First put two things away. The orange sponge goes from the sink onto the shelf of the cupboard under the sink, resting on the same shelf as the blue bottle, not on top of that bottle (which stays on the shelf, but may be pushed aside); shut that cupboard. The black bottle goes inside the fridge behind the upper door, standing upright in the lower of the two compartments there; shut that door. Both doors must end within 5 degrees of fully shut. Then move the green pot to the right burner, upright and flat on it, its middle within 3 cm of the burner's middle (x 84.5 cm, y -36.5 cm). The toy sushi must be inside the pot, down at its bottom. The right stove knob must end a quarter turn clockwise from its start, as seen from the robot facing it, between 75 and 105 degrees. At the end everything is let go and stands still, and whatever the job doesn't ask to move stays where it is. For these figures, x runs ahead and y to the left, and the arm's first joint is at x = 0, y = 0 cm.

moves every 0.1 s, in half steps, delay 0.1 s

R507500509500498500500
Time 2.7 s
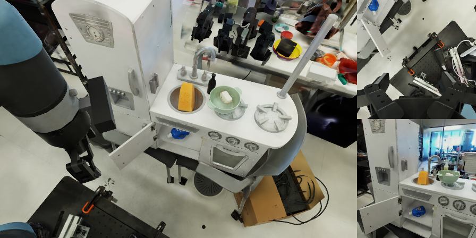C557 R456604295502600499533499406085

R528504534502488500500
R556508569504476499500
R584518605506464497500
R604532638509456495500
R617552664511448495500
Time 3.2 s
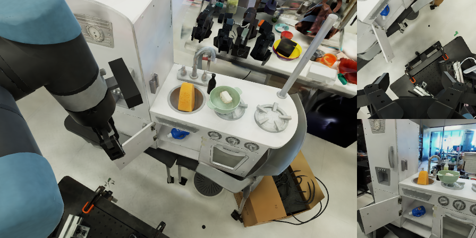C557 R467606309503600503548501412085

R620572684511442495500
R617592694511438493500
R607610697509436493500
R593626691509438491500
R577634679509442491500
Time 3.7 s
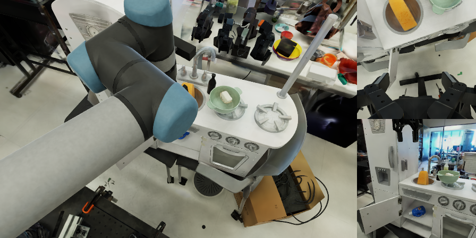C557 R494625351505599513582503444085

R559634658509450491500
R540620630507456493500
R526598598505466495500
R513564558502478496500
R503532525500492500500
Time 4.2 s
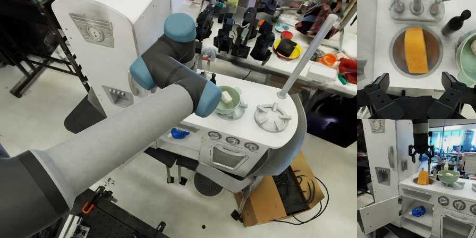C557 R506650382505598522597500476085

R497512506
R498506502
R498506502
R498506500
R498504500
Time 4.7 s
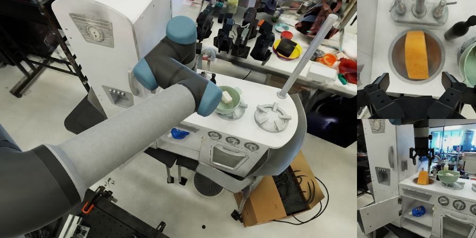C557 R506653384505597522598500478085

hold
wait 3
R500512502500500500487
R501524504500500500487
R503534504500498500488
R503534504
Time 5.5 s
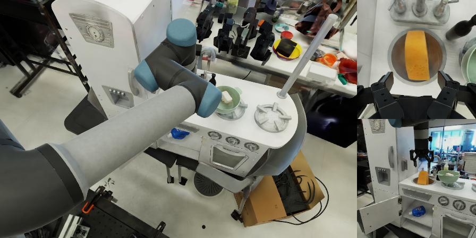C557 R506656385505598522598500478072

R501534504
R501534504
R501532504
R503532504
R503534504
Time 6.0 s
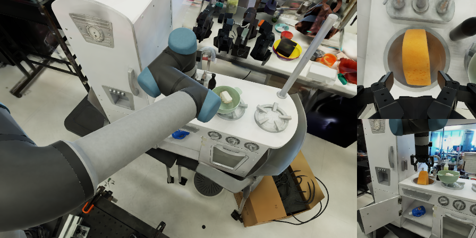C557 R507663386505598522598500479072

R502536502
R502536502
R501534504
R501534504500498500500
R501532504
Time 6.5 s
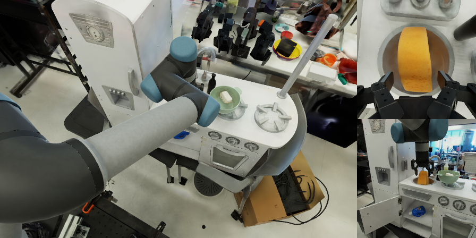C557 R507670387505598522598500479072

R502522502500498500460
R500510500500500500460
R500502498500500500460
R500500500500500500460
R500500500500500500460
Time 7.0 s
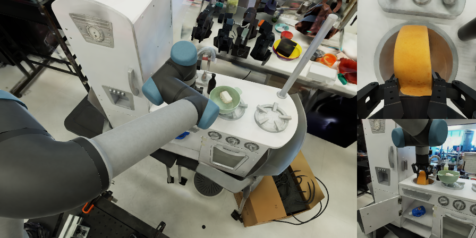C557 R507673387504598522598500480043

R500500500500500500460
R500500500500500500460
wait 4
R499470494
R497440490
R492410467502504498490
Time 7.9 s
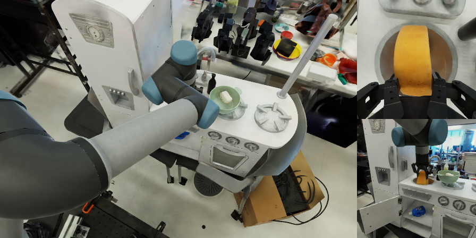C557 R507670386504598521598501480043

R489400446502508498490
R485398424502512498490
R484404415502514498490
R484420419502514498490
R487432430502512498490
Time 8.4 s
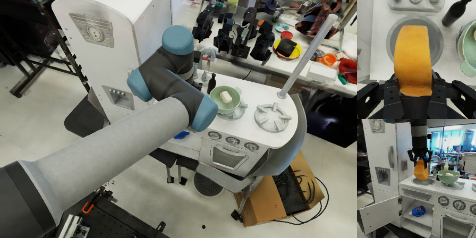C557 R504651373506597522596500473043

R493460461502508500490
R498480482
R500496498
R500496496
R498496498
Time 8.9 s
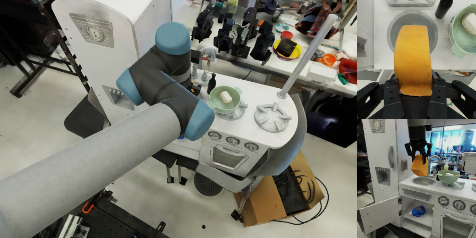C557 R503645367507597523595500469043

hold
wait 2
R501506490
R504528466502504498490
R506556434504510499490
R501578407506514497490
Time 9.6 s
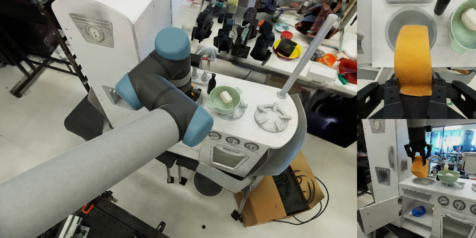C557 R503649361508597524594500466043

R494590388506516497490
R482592381506518497490
R474584386506518497490
R471566408506514497490
R479540441504508499490
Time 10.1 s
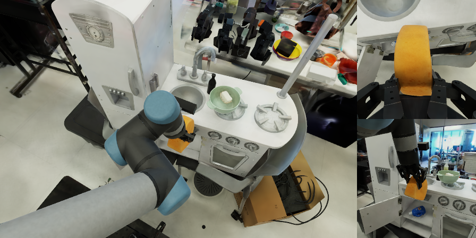C557 R499668338513596526589500455043

R491516473
R501502494
hold
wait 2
R503508504
R509528509502502498490
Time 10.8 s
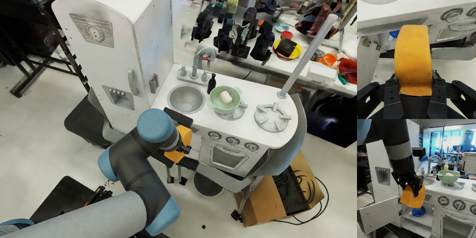C557 R498671332514595527588500453043

R516556516502504496490
R518586520504506497490
R517608522504506497490
R511622522506508497490
R506626517506508497490
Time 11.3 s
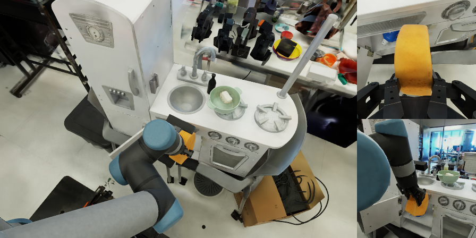C557 R501687336518594530586499449043

R497624512506508499490
R489616505504506499490
R486600502504506499490
R484578498504504499490
R488550499
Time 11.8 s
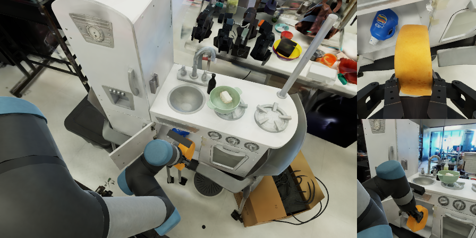C557 R501711338522592533583500445043

R492524499
R496510500
R496506500
R496506500
R496504500
R496504500
R498504500
hold
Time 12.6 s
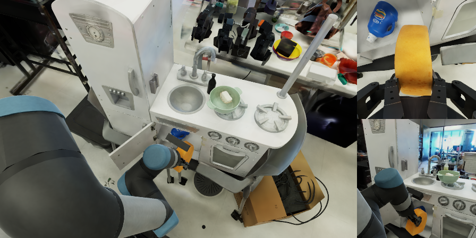C557 R500716338523591534583500444043

hold
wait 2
R505504511502502498490
R507510521504502497490
R510514530507500495490
R512514530509500495490
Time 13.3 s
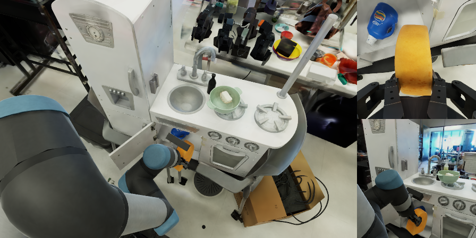C557 R500717340524591535583500444043

R512512530509500495490
R512512530509500495490
R512512530507500493490
R515512528507500495490
R515510528507500495490
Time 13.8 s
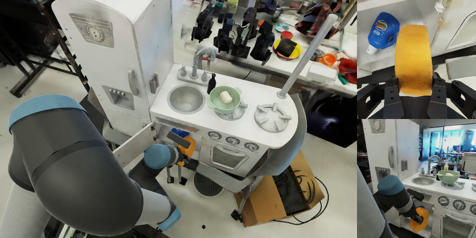C557 R503721347528587541583500444043

R514508530509500495490
R514508532509500493490
R514508532509500493490
R514508530509500493490
R514508530509500495490
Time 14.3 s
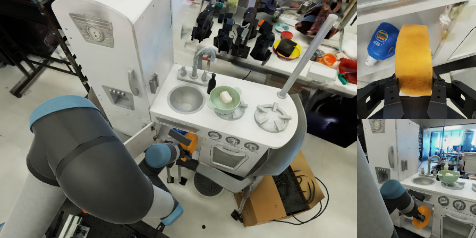C557 R506723353532583546583500444043

R514508532509500495490
R513506528507500495490
R513508528509500493490
R515508528511500493490
R516510530513500494490
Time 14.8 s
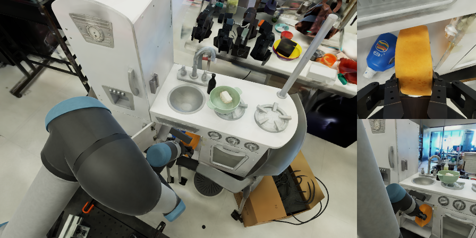C557 R509725360536578552582500443043

R514510530511500491490
R515512528511500491490
R515510528511500491490
R515512528513500492490
R513514528513500492490
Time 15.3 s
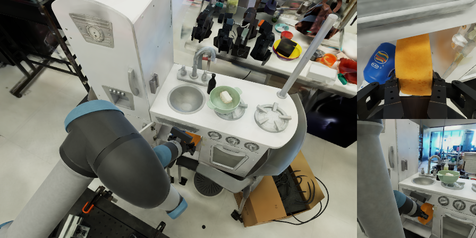C557 R512727366540570559582500443042

R511518526513500492490
R511518526513500492490
R511518526515498490490
R508512517511498493490
R503504508
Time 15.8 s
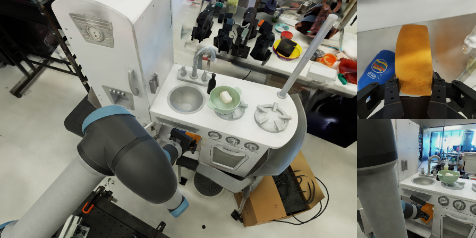C557 R514731371544561566583500444042

R502498500500500500521
R504498500500502500521
R504498500500500500521
R504498500500500500514
R502498500
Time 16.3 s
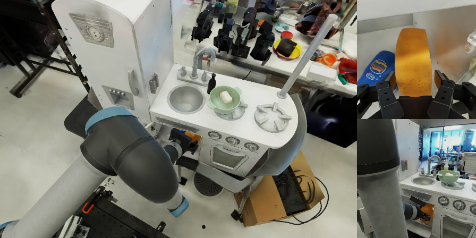C557 R514731371544561566583500444063

hold
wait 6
R492484485491500505500
R482470468483500510500
R472456446473500519500
R467454440469502522500
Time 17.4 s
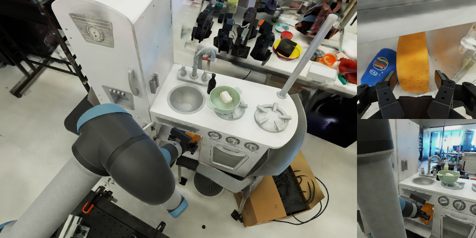C557 R512727367541569560583500444063

R450444431471504521495
R436436432474504515495
R416430445480506512487
R406428462485508510492
R396430493493510507482
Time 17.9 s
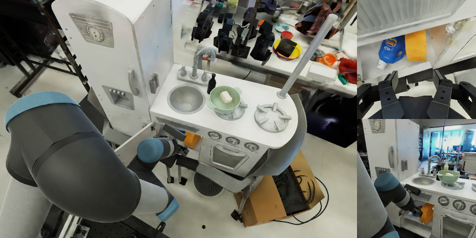C557 R497713354533584544580500441050

R396432513498510504489
R393434531500510500480
R393434531498510500489
R393434533498510500479
R393436531500512500489
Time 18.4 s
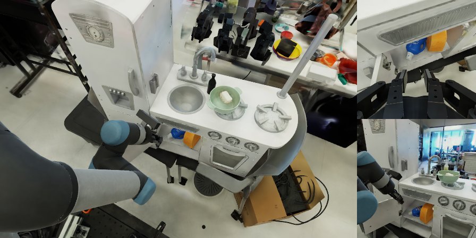C557 R473697359535585539575500434028

R395434533500512500479
R395434533500512500489
R407440533500508500482
R420450528502508500493
R456472517500504500493
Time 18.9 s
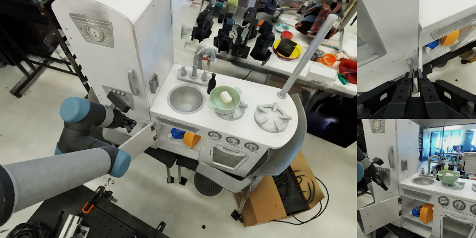C557 R450683366538585537570500428001

R481488506
hold
hold
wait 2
R502512502
R502524502
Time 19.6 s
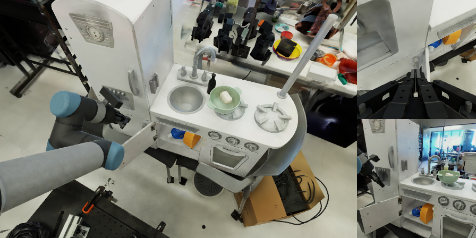C557 R448682367538585536569500428001

R502534502
R502536500
R502538498
R502540498498500502499
R502542498
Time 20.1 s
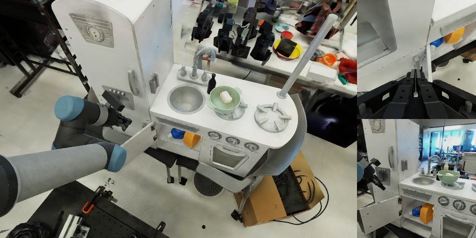C557 R449688368538585537569500428001

R502542498
R502528498
R502528498498500502499
R502532496
R504542499
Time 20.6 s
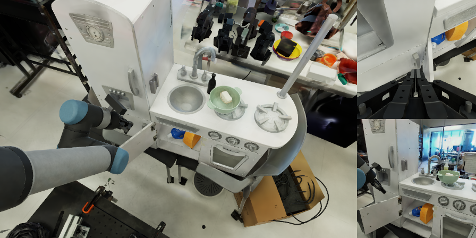C557 R449694368538585536569500428001

R504540499498500502499
R504540499
R502540498
R504540500498500502499
R504540500
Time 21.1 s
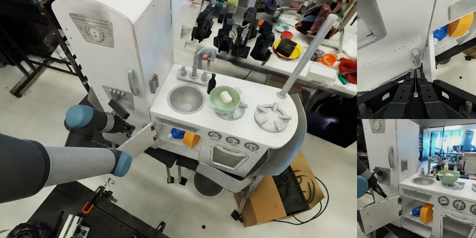C557 R450701368537586535569500428001

R502528500
R509518491
R518510484
R525512477500498500499
R525512477
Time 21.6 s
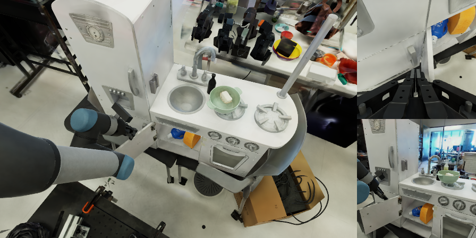C557 R452705366536586535570500428001

R525514475500496500499
R525516475
R524516473500496500499
R524516473
R517514478
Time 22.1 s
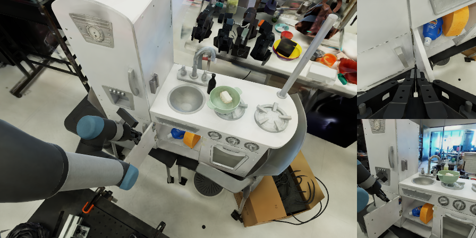C557 R458706362536585538572501430001

R520514484498498500499
R524512487500494500499
R532510486500492498499
R532508486500492498499
R532510486500492498499
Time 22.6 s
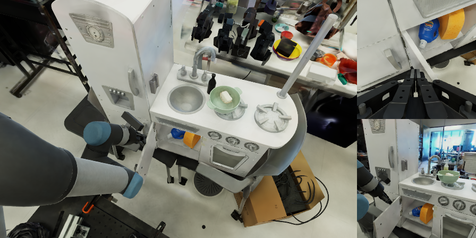C557 R463707359535585540575500434001

R532510486500492500499
R532508486500494500499
R532508486500494500499
R524508489
R525508495500494498499
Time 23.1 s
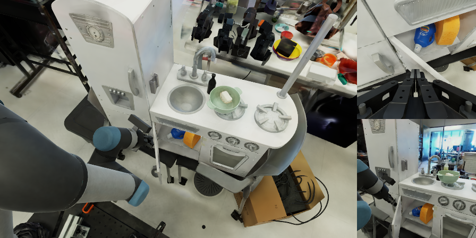C557 R470707358533584543578501438001

R526508499500492498499
R534508502500490500499
R534506504500492500499
R536506504500492500499
R536506504500492500499
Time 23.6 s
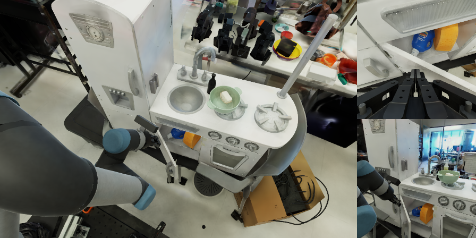C557 R476707359531583546583500444001

R536506504500492500499
R536506504500492500499
R524506503
R524506503500494500499
R526508505500492500499
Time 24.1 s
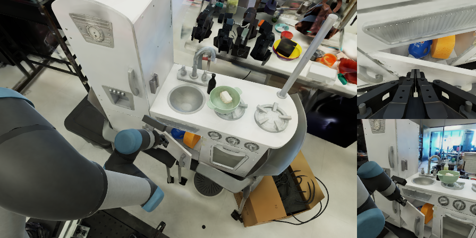C557 R482707360529583548586500448001

R533508508500490498499
R533506508500490500499
R533506508500492500499
R533506508500490500499
R533506510500490500499
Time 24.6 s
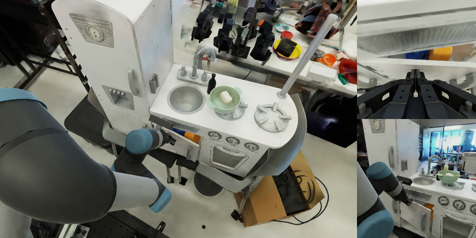C557 R489707362525582551590500455001

R529506508500492500499
R530506500500494500499
R529508492500494500499
R534506488
R531508490502496500499
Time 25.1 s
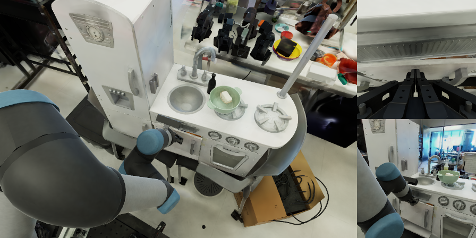C557 R496707362523582553592500461001

R531506490502496500499
R531508490502494500499
R534506488500494500499
R534506488500494500499
R521506493
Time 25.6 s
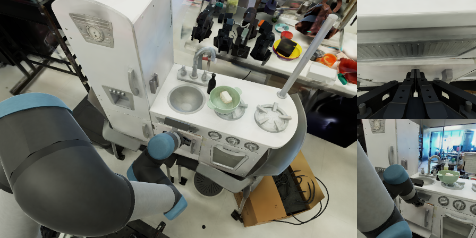C557 R503707360521581555594500465001

R502486482
R485464472
R472436466502500500499
R463424473504498499499
R449410492508496499514
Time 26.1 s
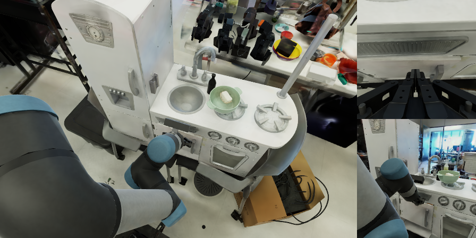C557 R500697355521580556594500466001

R439404507510494497508
R431402518512494498514
R429402517512494498500
R429402517512494498513
R429400517512494498507
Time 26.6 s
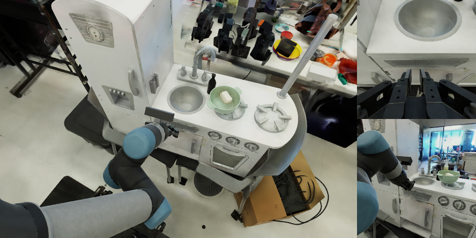C557 R487677358520575563595500470016

R429402517512494498513
R429402517512494498507
R429402517512494498514
R429402517512494498508
R429402517512494498514
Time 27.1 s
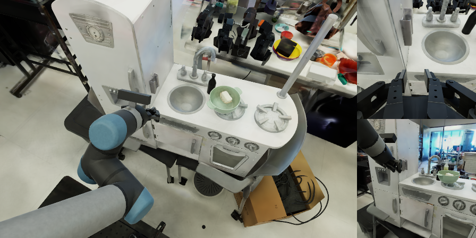C557 R470651363519567572597501475037

R429402517513494496506
R439412517511494495510
R448424514508494497500
R473458509504496499505
R487482504
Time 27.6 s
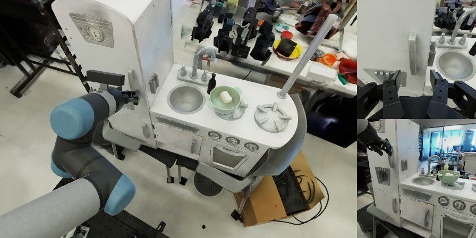C557 R457632366517560578598500479048

hold
hold
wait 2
R503508510500500500486
R506516519500500500486
R507522527500500500487
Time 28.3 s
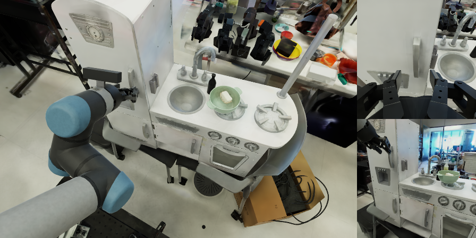C557 R457633367517560578598500479041

R505522527
R505522527
R505522525
R507522525
R505520525
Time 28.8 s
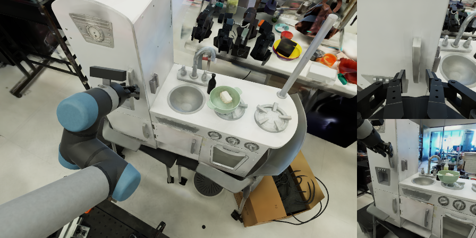C557 R459638373517560578598500479034

R504512517500502502483
R501506506500502502483
R500502500500500500484
hold
hold
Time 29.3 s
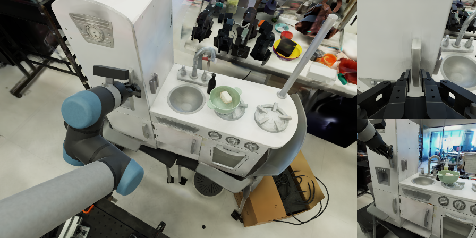C557 R459639375517560578598500479017

R500504500
hold
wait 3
R497502494500502500483
R494502487500504500483
R489500478500508500484
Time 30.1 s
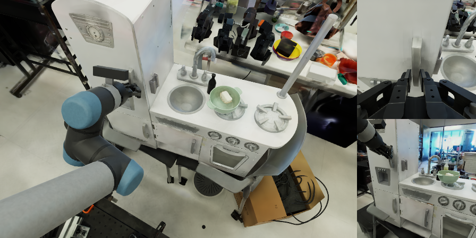C557 R459639375518560578598500478013

R481498471500510500487
R480498465500514500488
R481498473500512500487
R481498473500512500490
R479498473500512500490
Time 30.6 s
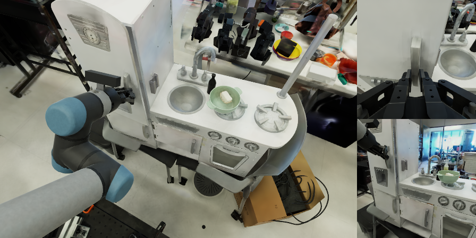C557 R456640369524560576595500470013

R479498471500512500490
R486498480500510500490
R484498482500510500490
R482498482500510500490
R477498475500512500490
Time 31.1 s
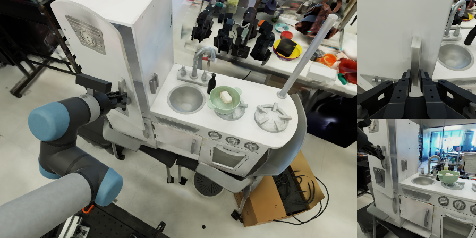C557 R452639364530560574592500462013

R475498477500512500490
R475498477500512500490
R475498477498512500490
R473498474500512500490
R480498483500508498490
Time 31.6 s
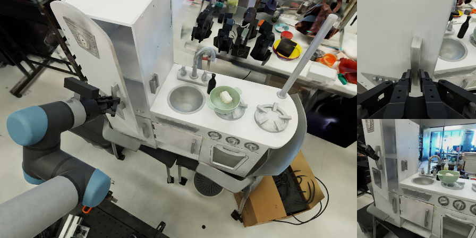C557 R447639359537561570588500453013

R480498485500508498490
R480498485500510500490
R472498480500514500490
R470498480500512500490
R470498482500512500490
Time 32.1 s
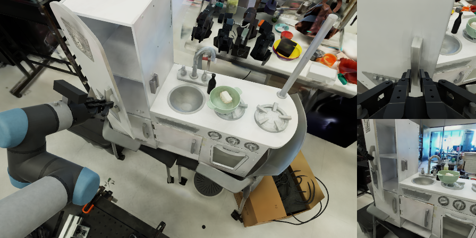C557 R442639356544560567584500445014

R470498482500512500490
R470498482500512500490
R477498487500508500490
R489498493500502500522
R496498498500500500522
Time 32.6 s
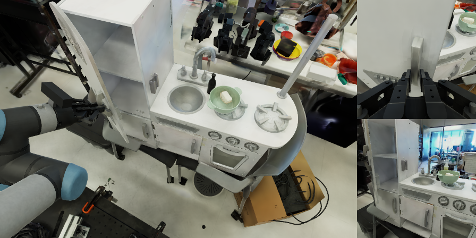C557 R437639352549560563579500438014

R498498498500498500522
R498498498500500500513
hold
hold
hold
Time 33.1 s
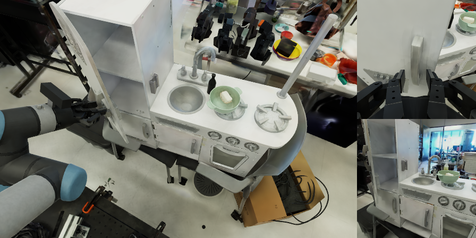C557 R436640352549560563579500439036

hold
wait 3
R495476491500496500511
R488454480500494500511
R498448480498478500518
R510462485498466502509
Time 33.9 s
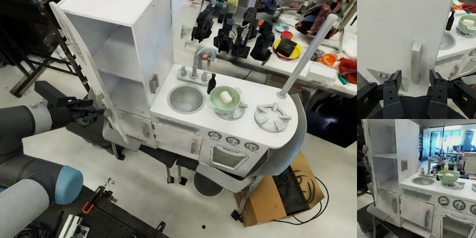C557 R435635350547561564581500441047

R522472489496456501515
R520476488496458501508
R522476489496458500515
R522478489496458501508
R522476489496456501515
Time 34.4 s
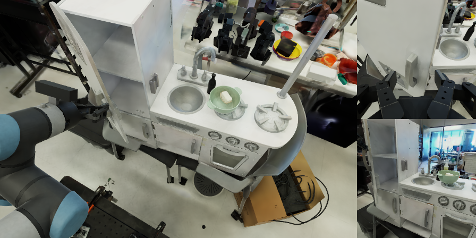C557 R440627347521563575596499474071

R521474491496456501508
R518464518498468500509
R513456544500482500500
R494450552500494500500
R479450542
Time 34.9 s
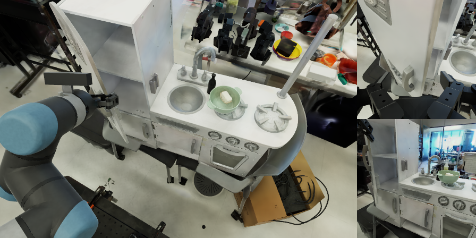C557 R443618352504564577600500496080

R456454513
R443458489
R431458471
R429456471
R429454473
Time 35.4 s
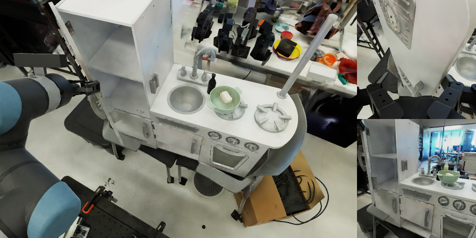C557 R430608350503565576600500496080

R429452473
R428452477
R430454481
R434456482
R436454482
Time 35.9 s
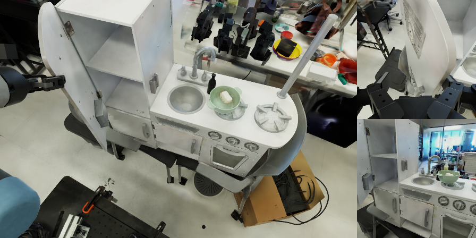C557 R414597345503565576600500496080

R461450457
R486448436
R526442423498512502492
R547438429494522501492
R570436438490534503481
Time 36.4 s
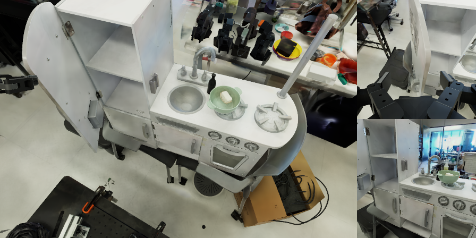C557 R413585332508566575599500490072

R580438443490538503489
R587440446487542504478
R587440446488542502489
R576446453490538503481
R567456460492532503492
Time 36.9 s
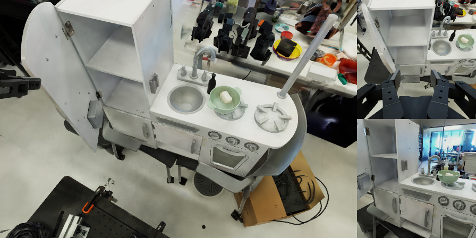C557 R431571319528573563591500460049

R539476479494518501493
R519492492496508501500
R502502502
R504502502
R501502504
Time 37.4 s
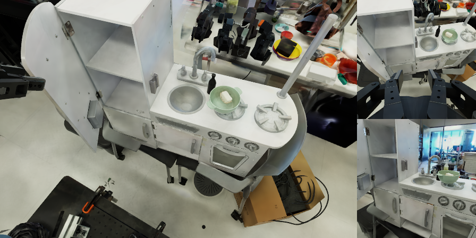C557 R436568316532575559588500452042

R503502504
hold
hold
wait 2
R505500507
R519500527504498499500
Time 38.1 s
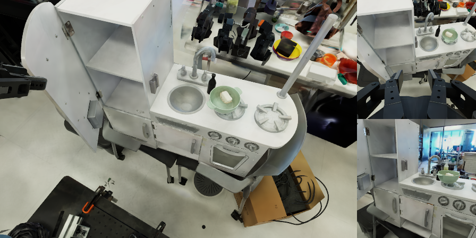C557 R436568316532575558588500452042

R540500553506498499500
R564502584508498499500
R587510608508498499500
R607520628510496497500
R626532640512496498500
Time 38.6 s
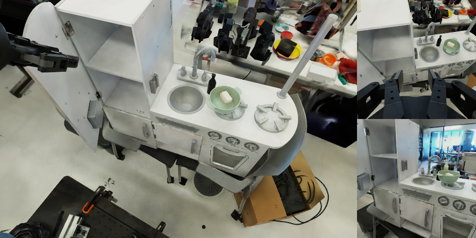C557 R449569333532571563589502454042

R639546650513496496500
R651564650515496496500
R659582649515494494500
R662602639517494494500
R659618629515494494500
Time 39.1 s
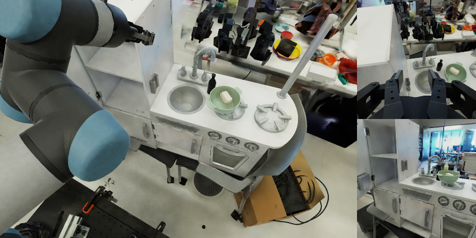C557 R486585370531561573591503458042

R653634612515496494500
R646644595515494492500
R634654575515494492500
R618654559513494492500
R602652543511496493500
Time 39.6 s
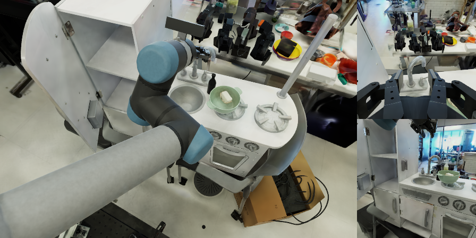C557 R518618391531550581593503462042

R583642530509496493500
R566626518509496493500
R549606510507496495500
R536580502504498497500
R520550500
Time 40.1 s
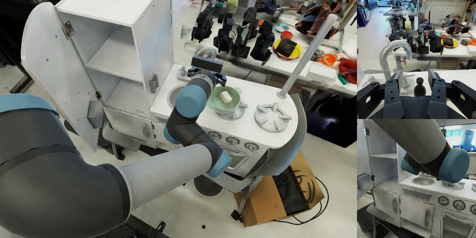C557 R532643396531543585594501465042

R510522499
R502506500
hold
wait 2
R503510506
R506518513
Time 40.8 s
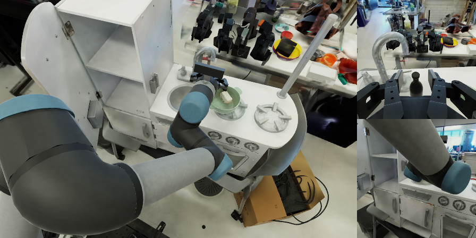C557 R534648396531543585594500465042

R508526519
R507526521
R505526521
R505526521
R505526521
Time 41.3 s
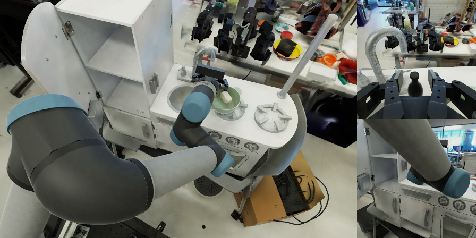C557 R535653401531543585594500465042

R504520519
R501512510500500500460
R500504504500500500460
R498502500500500500460
R498502500500500500476
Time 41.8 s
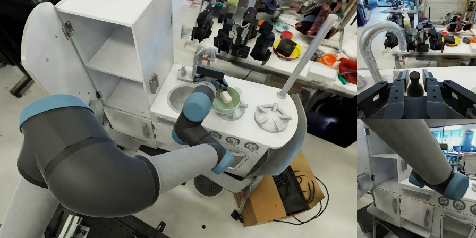C557 R536656403531543585594500465014

R498502500500500500486
R498502500500500500486
R498502500500500500486
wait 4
R496476500
R490452499
R472420495
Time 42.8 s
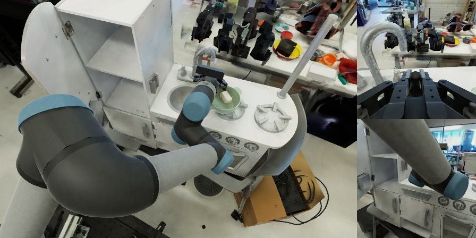C557 R535653403531543585594500465014

R455406490
R444396477
R442396465502498498490
R445406443502494498490
R448414429500492498490
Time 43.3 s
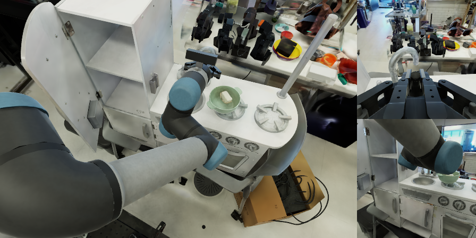C557 R524633397530543585594500466014

R452422417500492500490
R454422414500492500490
R454424412502492498490
R454424412500492498490
R461434425500494498490
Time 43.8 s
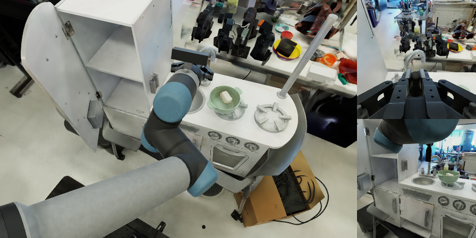C557 R514619380525543587596501472014

R466442435500494498490
R482464464
R492480483
R500492496
R500492496
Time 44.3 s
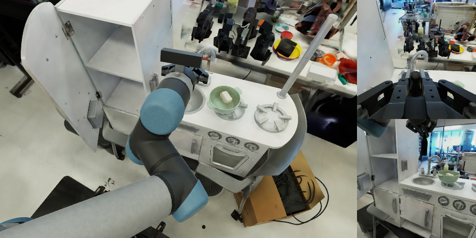C557 R509611370522543588597500475014

R500492498
R500492498
R500494498
R500494498
hold
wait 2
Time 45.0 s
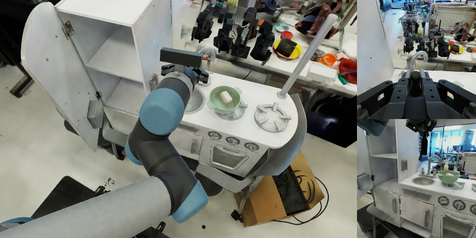C557 R509611370522543588597500475014

hold
R490514503
R463550509500494500490
R419600516500488500490
R377642517500484502490
R340662506500482502490
R320662492500480502490
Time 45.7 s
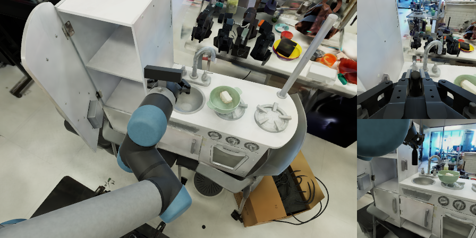C557 R493628372516542589598500482014

R314648475500478500490
R325624464500480502490
R358590462498484502490
R405556472498490502490
R457528487
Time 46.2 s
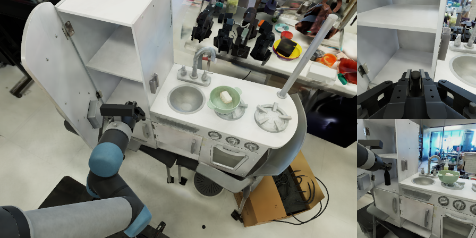C557 R454656365502542591600500497014

R488512497
R498508500
R498506500
R498506500
R498506500
R498504500
hold
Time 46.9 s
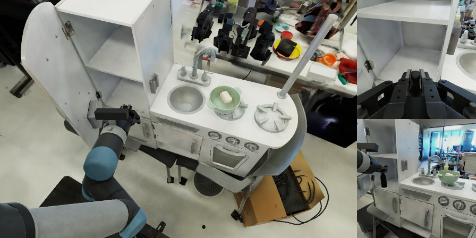C557 R453658365502542591600500498014

hold
R497508510500502500490
R496512520
R495516528500504500490
R494514530
R494514530500504500490
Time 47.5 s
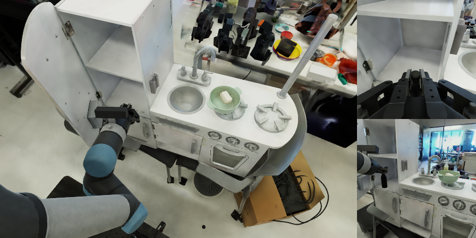C557 R451660369504543590600500496014

R496514530
R496514530500504500490
R497512526
R497512526500504500490
R497512528
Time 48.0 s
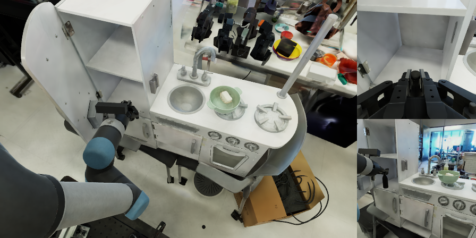C557 R450663374505543590600500494014

R496514532502504500490
R496514530
R496514530500504500490
R496514530
R496514532500504500490
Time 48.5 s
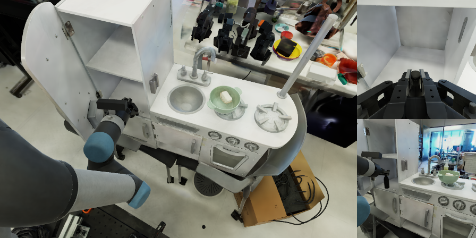C557 R449667381508543590600500491014

R497514526
R495512528502504500490
R497512528
R496514532500504498490
R496514530
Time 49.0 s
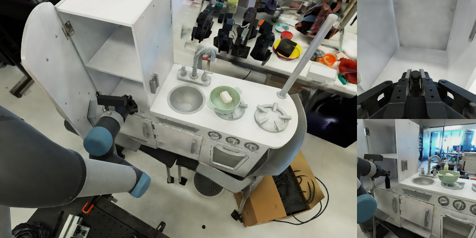C557 R448670387510542590599500489014

R494514530500504500490
R496514530
R496516530500504500490
R497514526
R499510528
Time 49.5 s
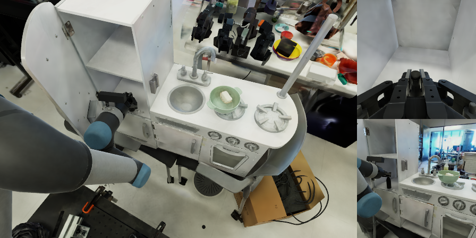C557 R447674394513543590599500486014

R502508531
R506508535
R506508533
R506508533
R504508533
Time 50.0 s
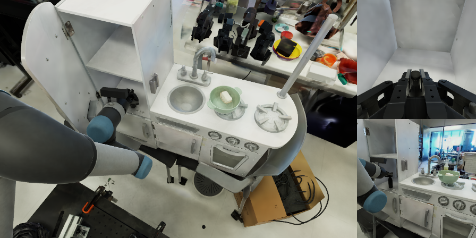C557 R448675400513542590599500486014

R506508533
R503506523
R502504512
hold
hold
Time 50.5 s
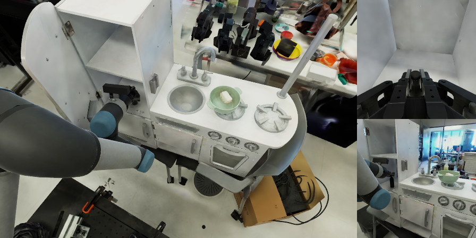C557 R448677405513542590599500486014

hold
R502500502500502500522
R500500502500502500522
R500500500500502500522
R500500500500500500512
hold
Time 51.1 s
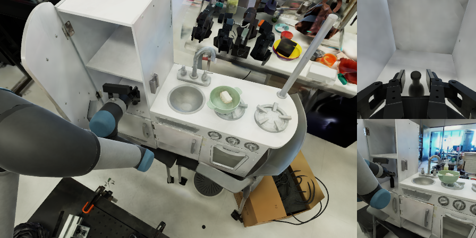C557 R448677405513543590599500485036

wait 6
R497484477
R493470455
R492450431
R491444424500502500500
R493434410496504501494
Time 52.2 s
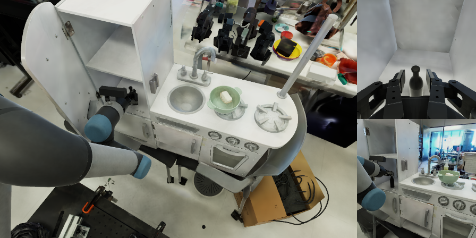C557 R447671394513543589599500485036

R494432405492508503494
R497426397490510503488
R497426397488512502493
R497426393488512502487
R497426393488512502493
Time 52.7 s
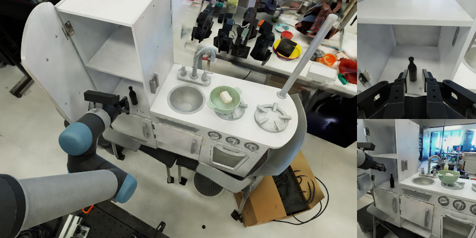C557 R446656372519552584597501477023

R497428393488512502487
R497426395488512502493
R486426398488514502489
R478424399485514504494
R459424408485516506491
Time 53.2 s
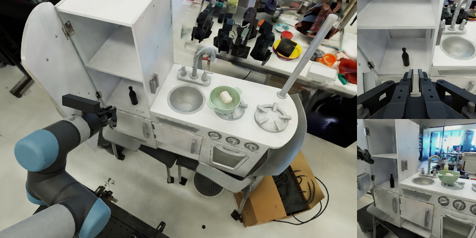C557 R444641350525560576595501468007

R446422417485518506500
R425422436485522506500
R414422447485522506500
R404424460485522508500
R402426462485522508500
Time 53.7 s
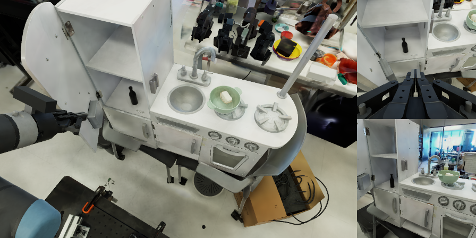C557 R427624333533572561588501452001

R399426467485524508499
R399428467487524508499
R406420490491524505499
R414416510498524502499
R443416553507522493499
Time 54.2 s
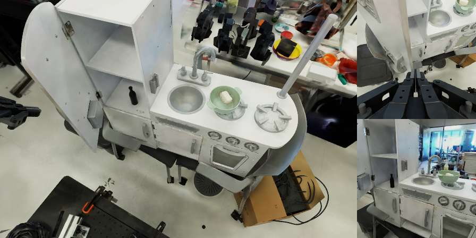C557 R406606329540579547577500436001

R466422578516518486499
R489436587518514482499
R493444576516512484499
R499468544509506491499
R498486520
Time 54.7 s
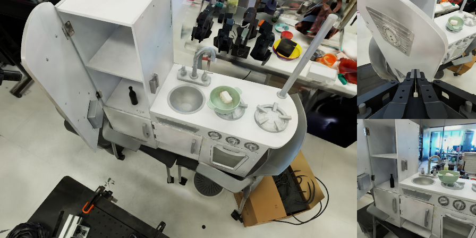C557 R401593346553568550569499427001

hold
hold
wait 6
R512500501
R524500503502498500499
R532502504
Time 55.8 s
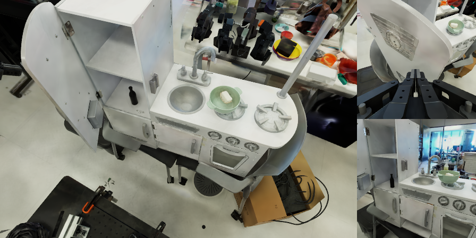C557 R403592346553568551569500428001

R532504504502496498499
R533504506
R535504506500496498499
R533504506
R526504503
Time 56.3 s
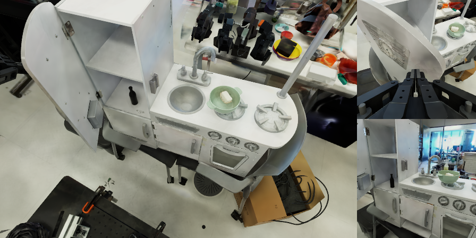C557 R410593348552567553571500430001

R526504501500496498499
R530504502
R534506502500494498499
R534506502500494500499
R534506502500494500499
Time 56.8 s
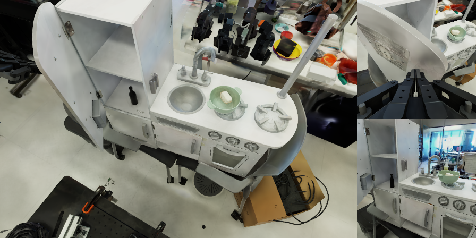C557 R416593348551566555574500432001

R534504502502494500499
R534504502502494498499
R530504500
R530506504500496498499
R532506506500496500499
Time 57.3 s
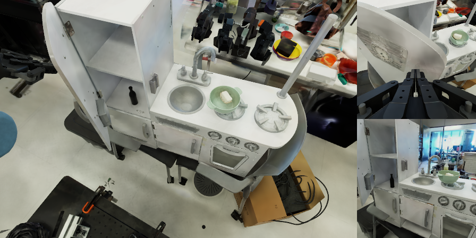C557 R423594349549565558577500436001

R533506508500494500499
R533504508500494500499
R533506510500494498499
R533506510500494498499
R533506508
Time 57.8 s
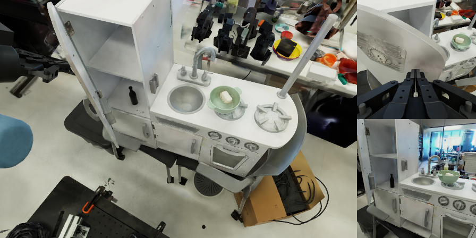C557 R430594352546564561580500440001

R529506508500496500499
R527508509500496500499
R529510514500494500499
R530510516500494500499
R530510518500494498499
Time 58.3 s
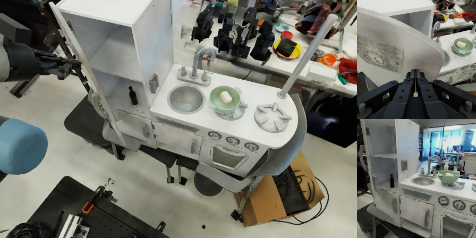C557 R436595354544564564582501443001

R530510518500494498499
R530510516
R532510516498494500499
R526510515
R526508517500494500499
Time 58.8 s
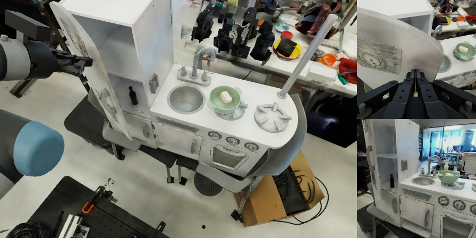C557 R442596357542563566585500447001

R526506519502496500499
R529504524502494500499
R527506524500494500499
R527506524500494500499
R527506524500494498499
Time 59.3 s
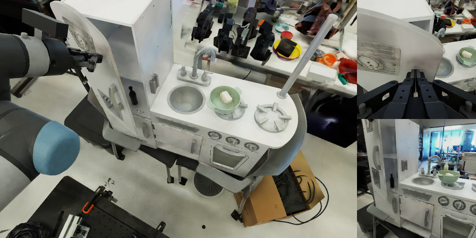C557 R448597362538562569587500451001

R527504524
R526504521500496500499
R523504523500496500499
R523504525500494500499
R523504527500494498499
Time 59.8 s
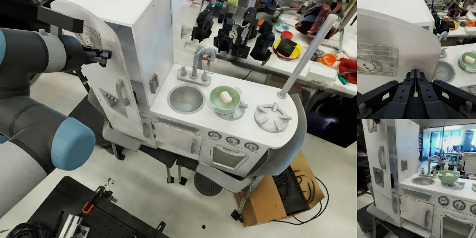C557 R453597367536561570589500455001

R523504527502494500499
R523506529502494500499
R523504529502494500499
R523504529
R521504523500496498499
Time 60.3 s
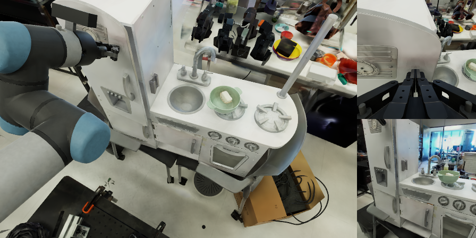C557 R457598373532560573591500459001

R514504514
R507504505
R504502502
R504502502
R503486478
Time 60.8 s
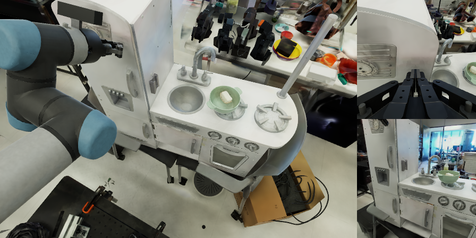C557 R459598375532560573592500460001

R500470452
R521446428491504505515
R544438423485506508515
R561438431483508508528
R557448443485508506515
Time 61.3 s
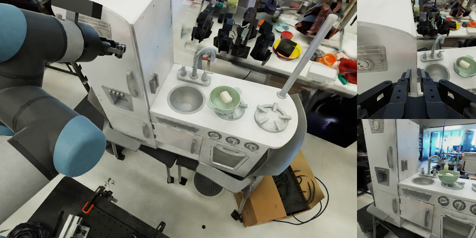C557 R463589363531565569591500458016

R534470470492506503512
R514486488
hold
hold
hold
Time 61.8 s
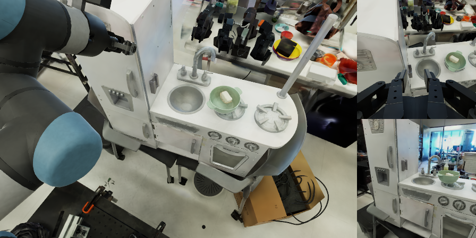C557 R469584357532569564590500455030

R520508504498502502500
R569538525496506503500
R641584546489512507500
R706636558487518510500
R750678549482524514500
R668628527489516509500
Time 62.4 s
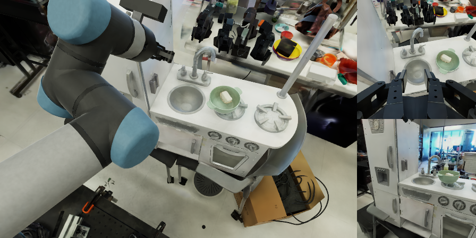C557 R496601365534575557585501448030

R672644511489516511500
R686670497491518511500
R662652496491516511500
R633640482491514509500
R616628476493512509500
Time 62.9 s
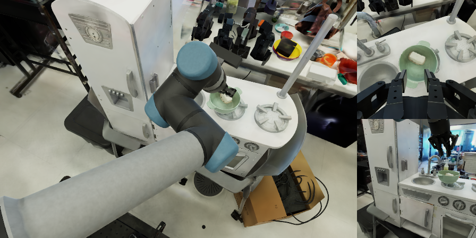C557 R535634367534582546577503437030

R614630474493512507500
R550562486498504504500
R512518498
R504504500
R502504500
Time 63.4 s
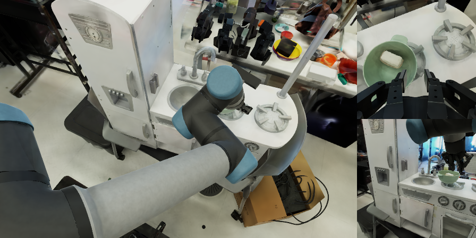C557 R550651363533585541574504433030

R502506500
R500506500
R500504500
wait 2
R505512505
R509522509
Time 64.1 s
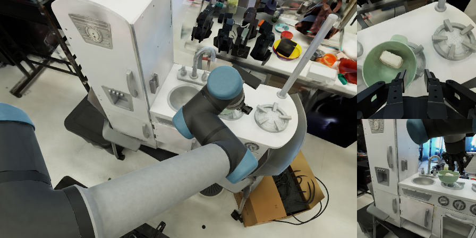C557 R551652363533585541574504433030

R512528514
R510528513
R510526515
R510528515
R512526516
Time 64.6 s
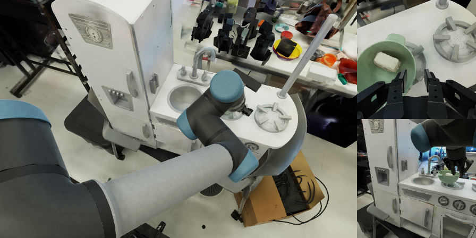C557 R554659366533585541574504433030

R512526516
R507516511500500500488
R501506506500500500488
R498500502500500500490
hold
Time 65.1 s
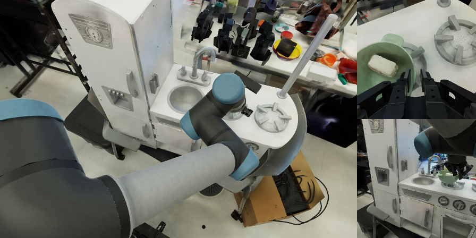C557 R555662368533585541574504433018

hold
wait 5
R500498500500500500482
R500498500500500500482
R500500500500500500483
R500500500500500500494
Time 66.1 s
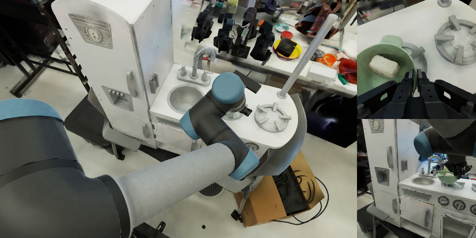C557 R555662368533585541574504433006

R500498500500500500494
R500500500500500500494
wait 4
R506480499
R512458498
R533446492
R548446488
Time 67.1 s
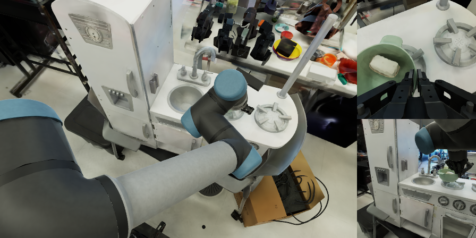C557 R557657368533585541574504433006

R562448484
R564452484
R567456482
R567456482
R564460484
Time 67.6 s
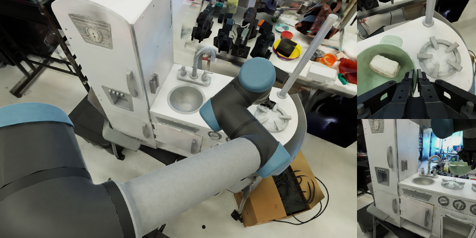C557 R570647365533585541574504433006

R560466485
R537482491
R517494494
R502504498
R502504498
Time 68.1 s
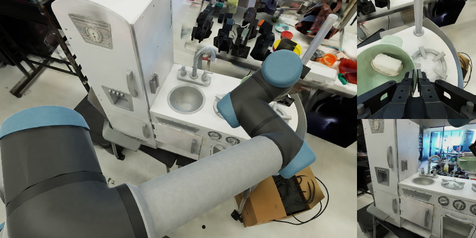C557 R578641363533585541574504433006

R502504498
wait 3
R510506497
R521512495
R529516494
R529516494
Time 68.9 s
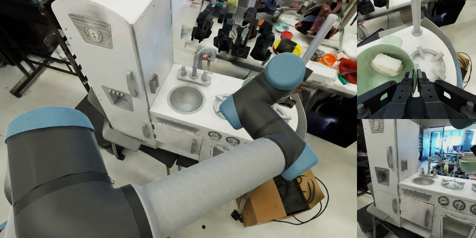C557 R581642362533585541574504433006

R529516495
R527516495
R529516495
R521512495
R523510495
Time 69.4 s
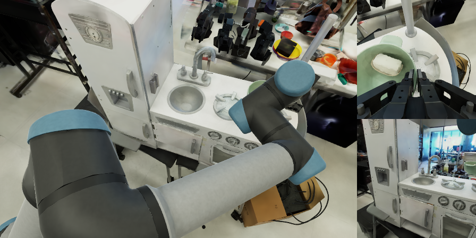C557 R587646361533585541574504433006

R523512495
R529516494
R527516493
R529516494
R529516495
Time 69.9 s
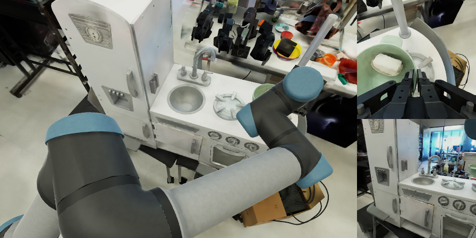C557 R593650359533585541574504433006

R529516495
R521512496
R519516496
R517520496
R519526496
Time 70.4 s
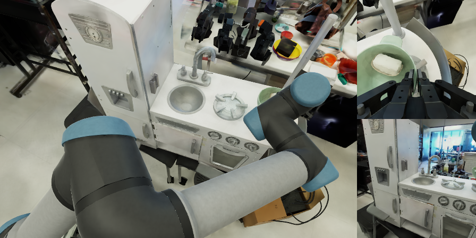C557 R598653358533585541574504433006

R519524496
R521524496
R521524496
R521526496
R516520498
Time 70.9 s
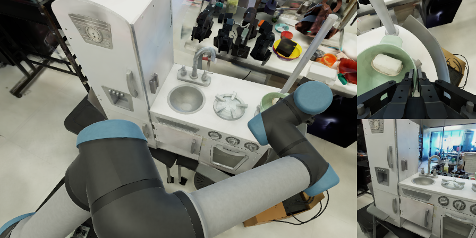C557 R602660357533585541574504433006

R510510497
hold
hold
hold
R500498500500500498521
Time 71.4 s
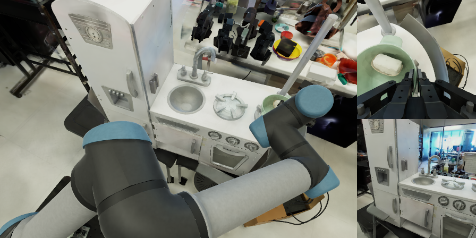C557 R604661357533585541574504433006

R500498500500500498521
R500498500500500500521
R500496502500500500509
hold
hold
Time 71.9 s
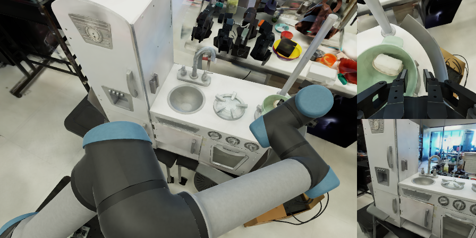C557 R604661357533585541574503433027

hold
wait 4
R489478489
R481454477
R467432456509496493500
R463426441516492488500
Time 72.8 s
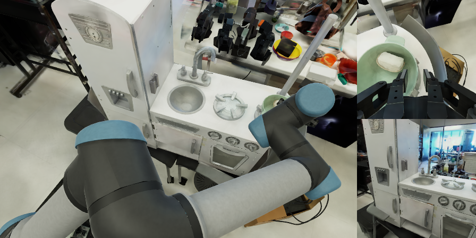C557 R601657355533585542574504433027

R458426428525488481500
R461430427529486477500
R459432422531486476500
R459434422531486476500
R457432422531486476500
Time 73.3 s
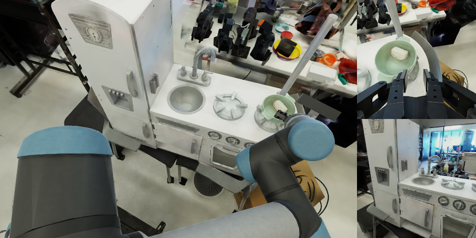C557 R591640337540567563582505442027

R457434422531484476500
R457432422531484476500
R457434422531486476500
R462442433527488477505
R467450442523490481505
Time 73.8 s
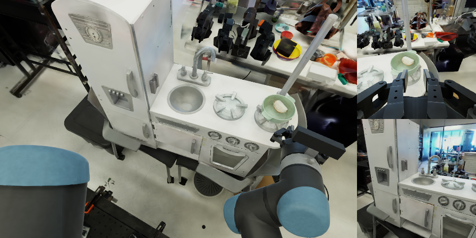C557 R581627320542541581588502453027

R482470466511494489505
R492484483505498495500
R500496498
R500496498
hold
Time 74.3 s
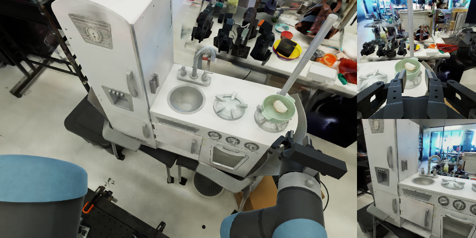C557 R579623316542535584590500456032

hold
R502500500
R508510503500498496500
R517524506503496490500
R525542511504494484500
R529558514505494478500
R528572516503494474500
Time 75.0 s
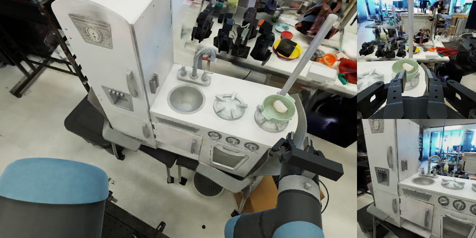C557 R582629317542529586590493458032

R524586517503492472500
R516598520504490470500
R504610521504488468500
R491618521504488466500
R479624520504488466500
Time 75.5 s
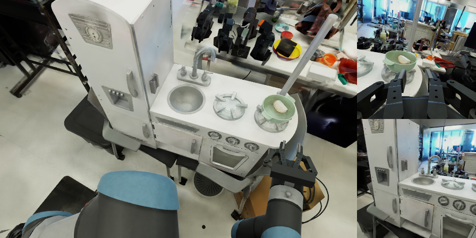C557 R585651321541516590589471464032

R470628518502490468500
R460630517502490468500
R452624516502490470500
R446616513501490472500
R446604511501492478500
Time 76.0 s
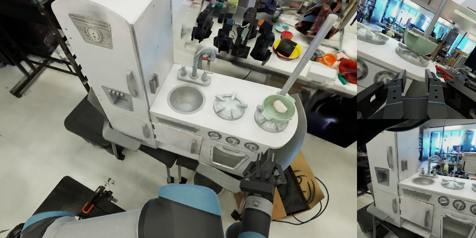C557 R575678325537504593581450470032

R451588508500492482500
R461568507502494486500
R473544505501496490500
R488524502
R496510501
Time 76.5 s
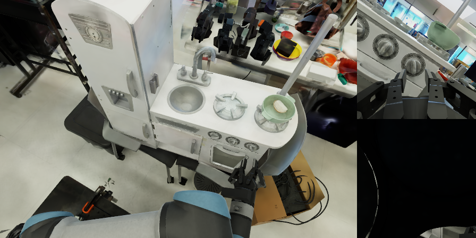C557 R568691326533500594577442473032

R500506502
R500506502
R500504502
hold
hold
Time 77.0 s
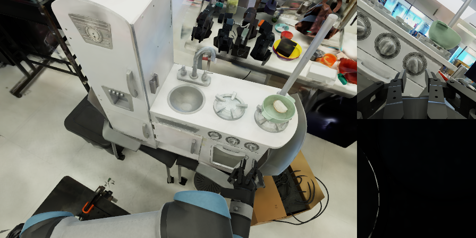C557 R567691326533500594577442473032

hold
R505500511
R507500521
R510500530
R510502531
R512502532
R512500532
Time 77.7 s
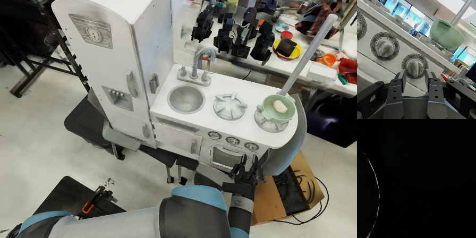C557 R570692332533500594577442473032

R512500530
R507500521
R503502508
R500500502
hold
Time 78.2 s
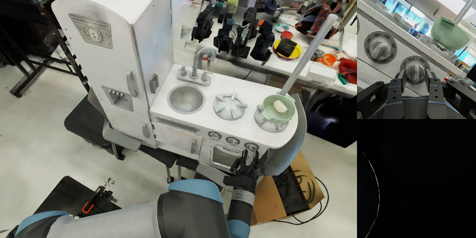C557 R571692336533500594577442473032

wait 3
R502500498500500500483
R502500498500500500483
R500500500500500500485
hold
hold
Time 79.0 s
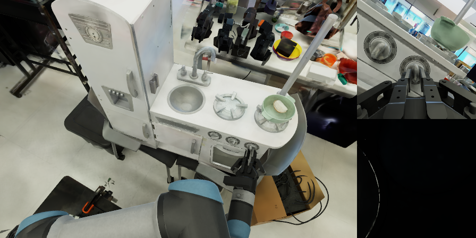C557 R571692336533500594577442473016

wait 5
R500500500506500519500
R500500500512500536500
R500498500522500567500
R500496500530500584500
R500496500536500601500
R502496500538500603500
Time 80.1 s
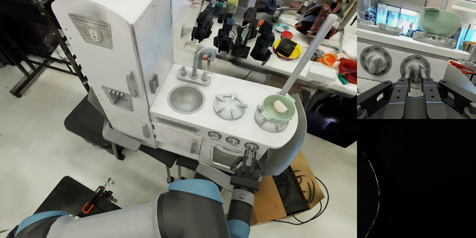C557 R571692336533500594593485467016

R502498500537500605500
R502498500537500605500
R500500500534500599500
R500500500531500592500
R500500500524500569500
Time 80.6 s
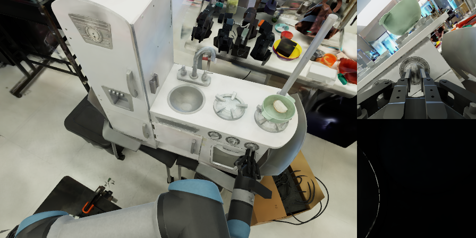C557 R571692336533500594566571477016

R500496500518500551500
R500496500509500523500
R502496500505500511500
R502496500500500500532
R500498500500500500532
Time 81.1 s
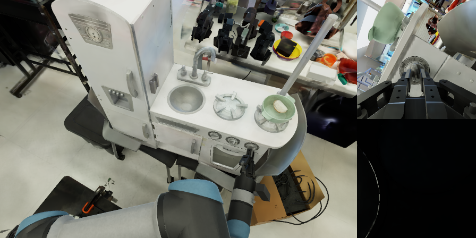C557 R571692336533500594548586483016

R500498500500500500531
R500496500500500500517
R502498500500500500505
hold
hold
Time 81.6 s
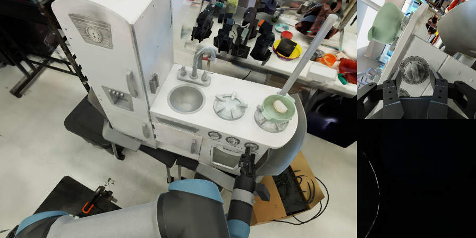C557 R571692336533500594548586483048

hold
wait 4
R494490485
R490480470
R484466452500500500507
R483462445500500498507
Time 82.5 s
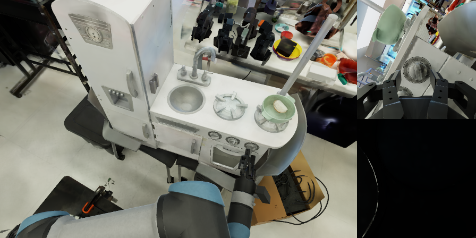C557 R570690333533500594548586483049

R480454437500500498523
R478450433500500498517
R480452437500500500528
R481456443500500500515
R490474467500500500512
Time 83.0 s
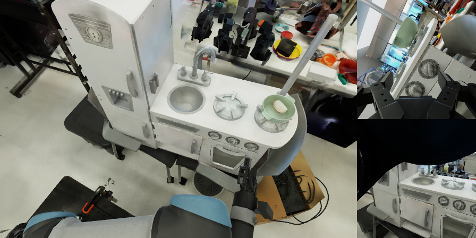C557 R565679318533500595548586483084

R496488485
hold
hold
hold
hold
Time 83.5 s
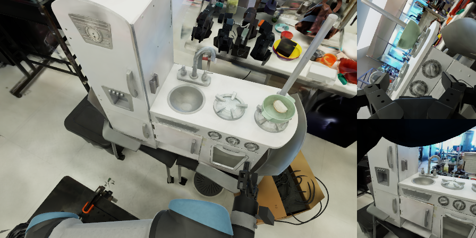C557 R564678316533500594548586483085

hold
hold
hold
hold
hold
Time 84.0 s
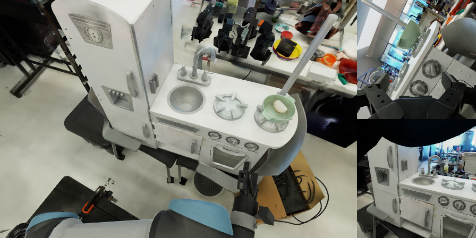C557 R564678316533500594549586483085

hold
hold
hold
hold
hold
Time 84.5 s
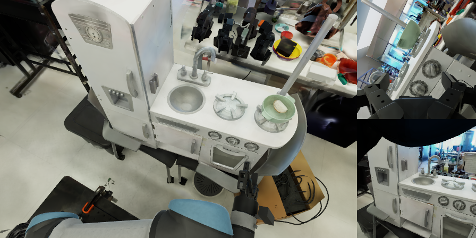C557 R564678316533500594549586483085

done
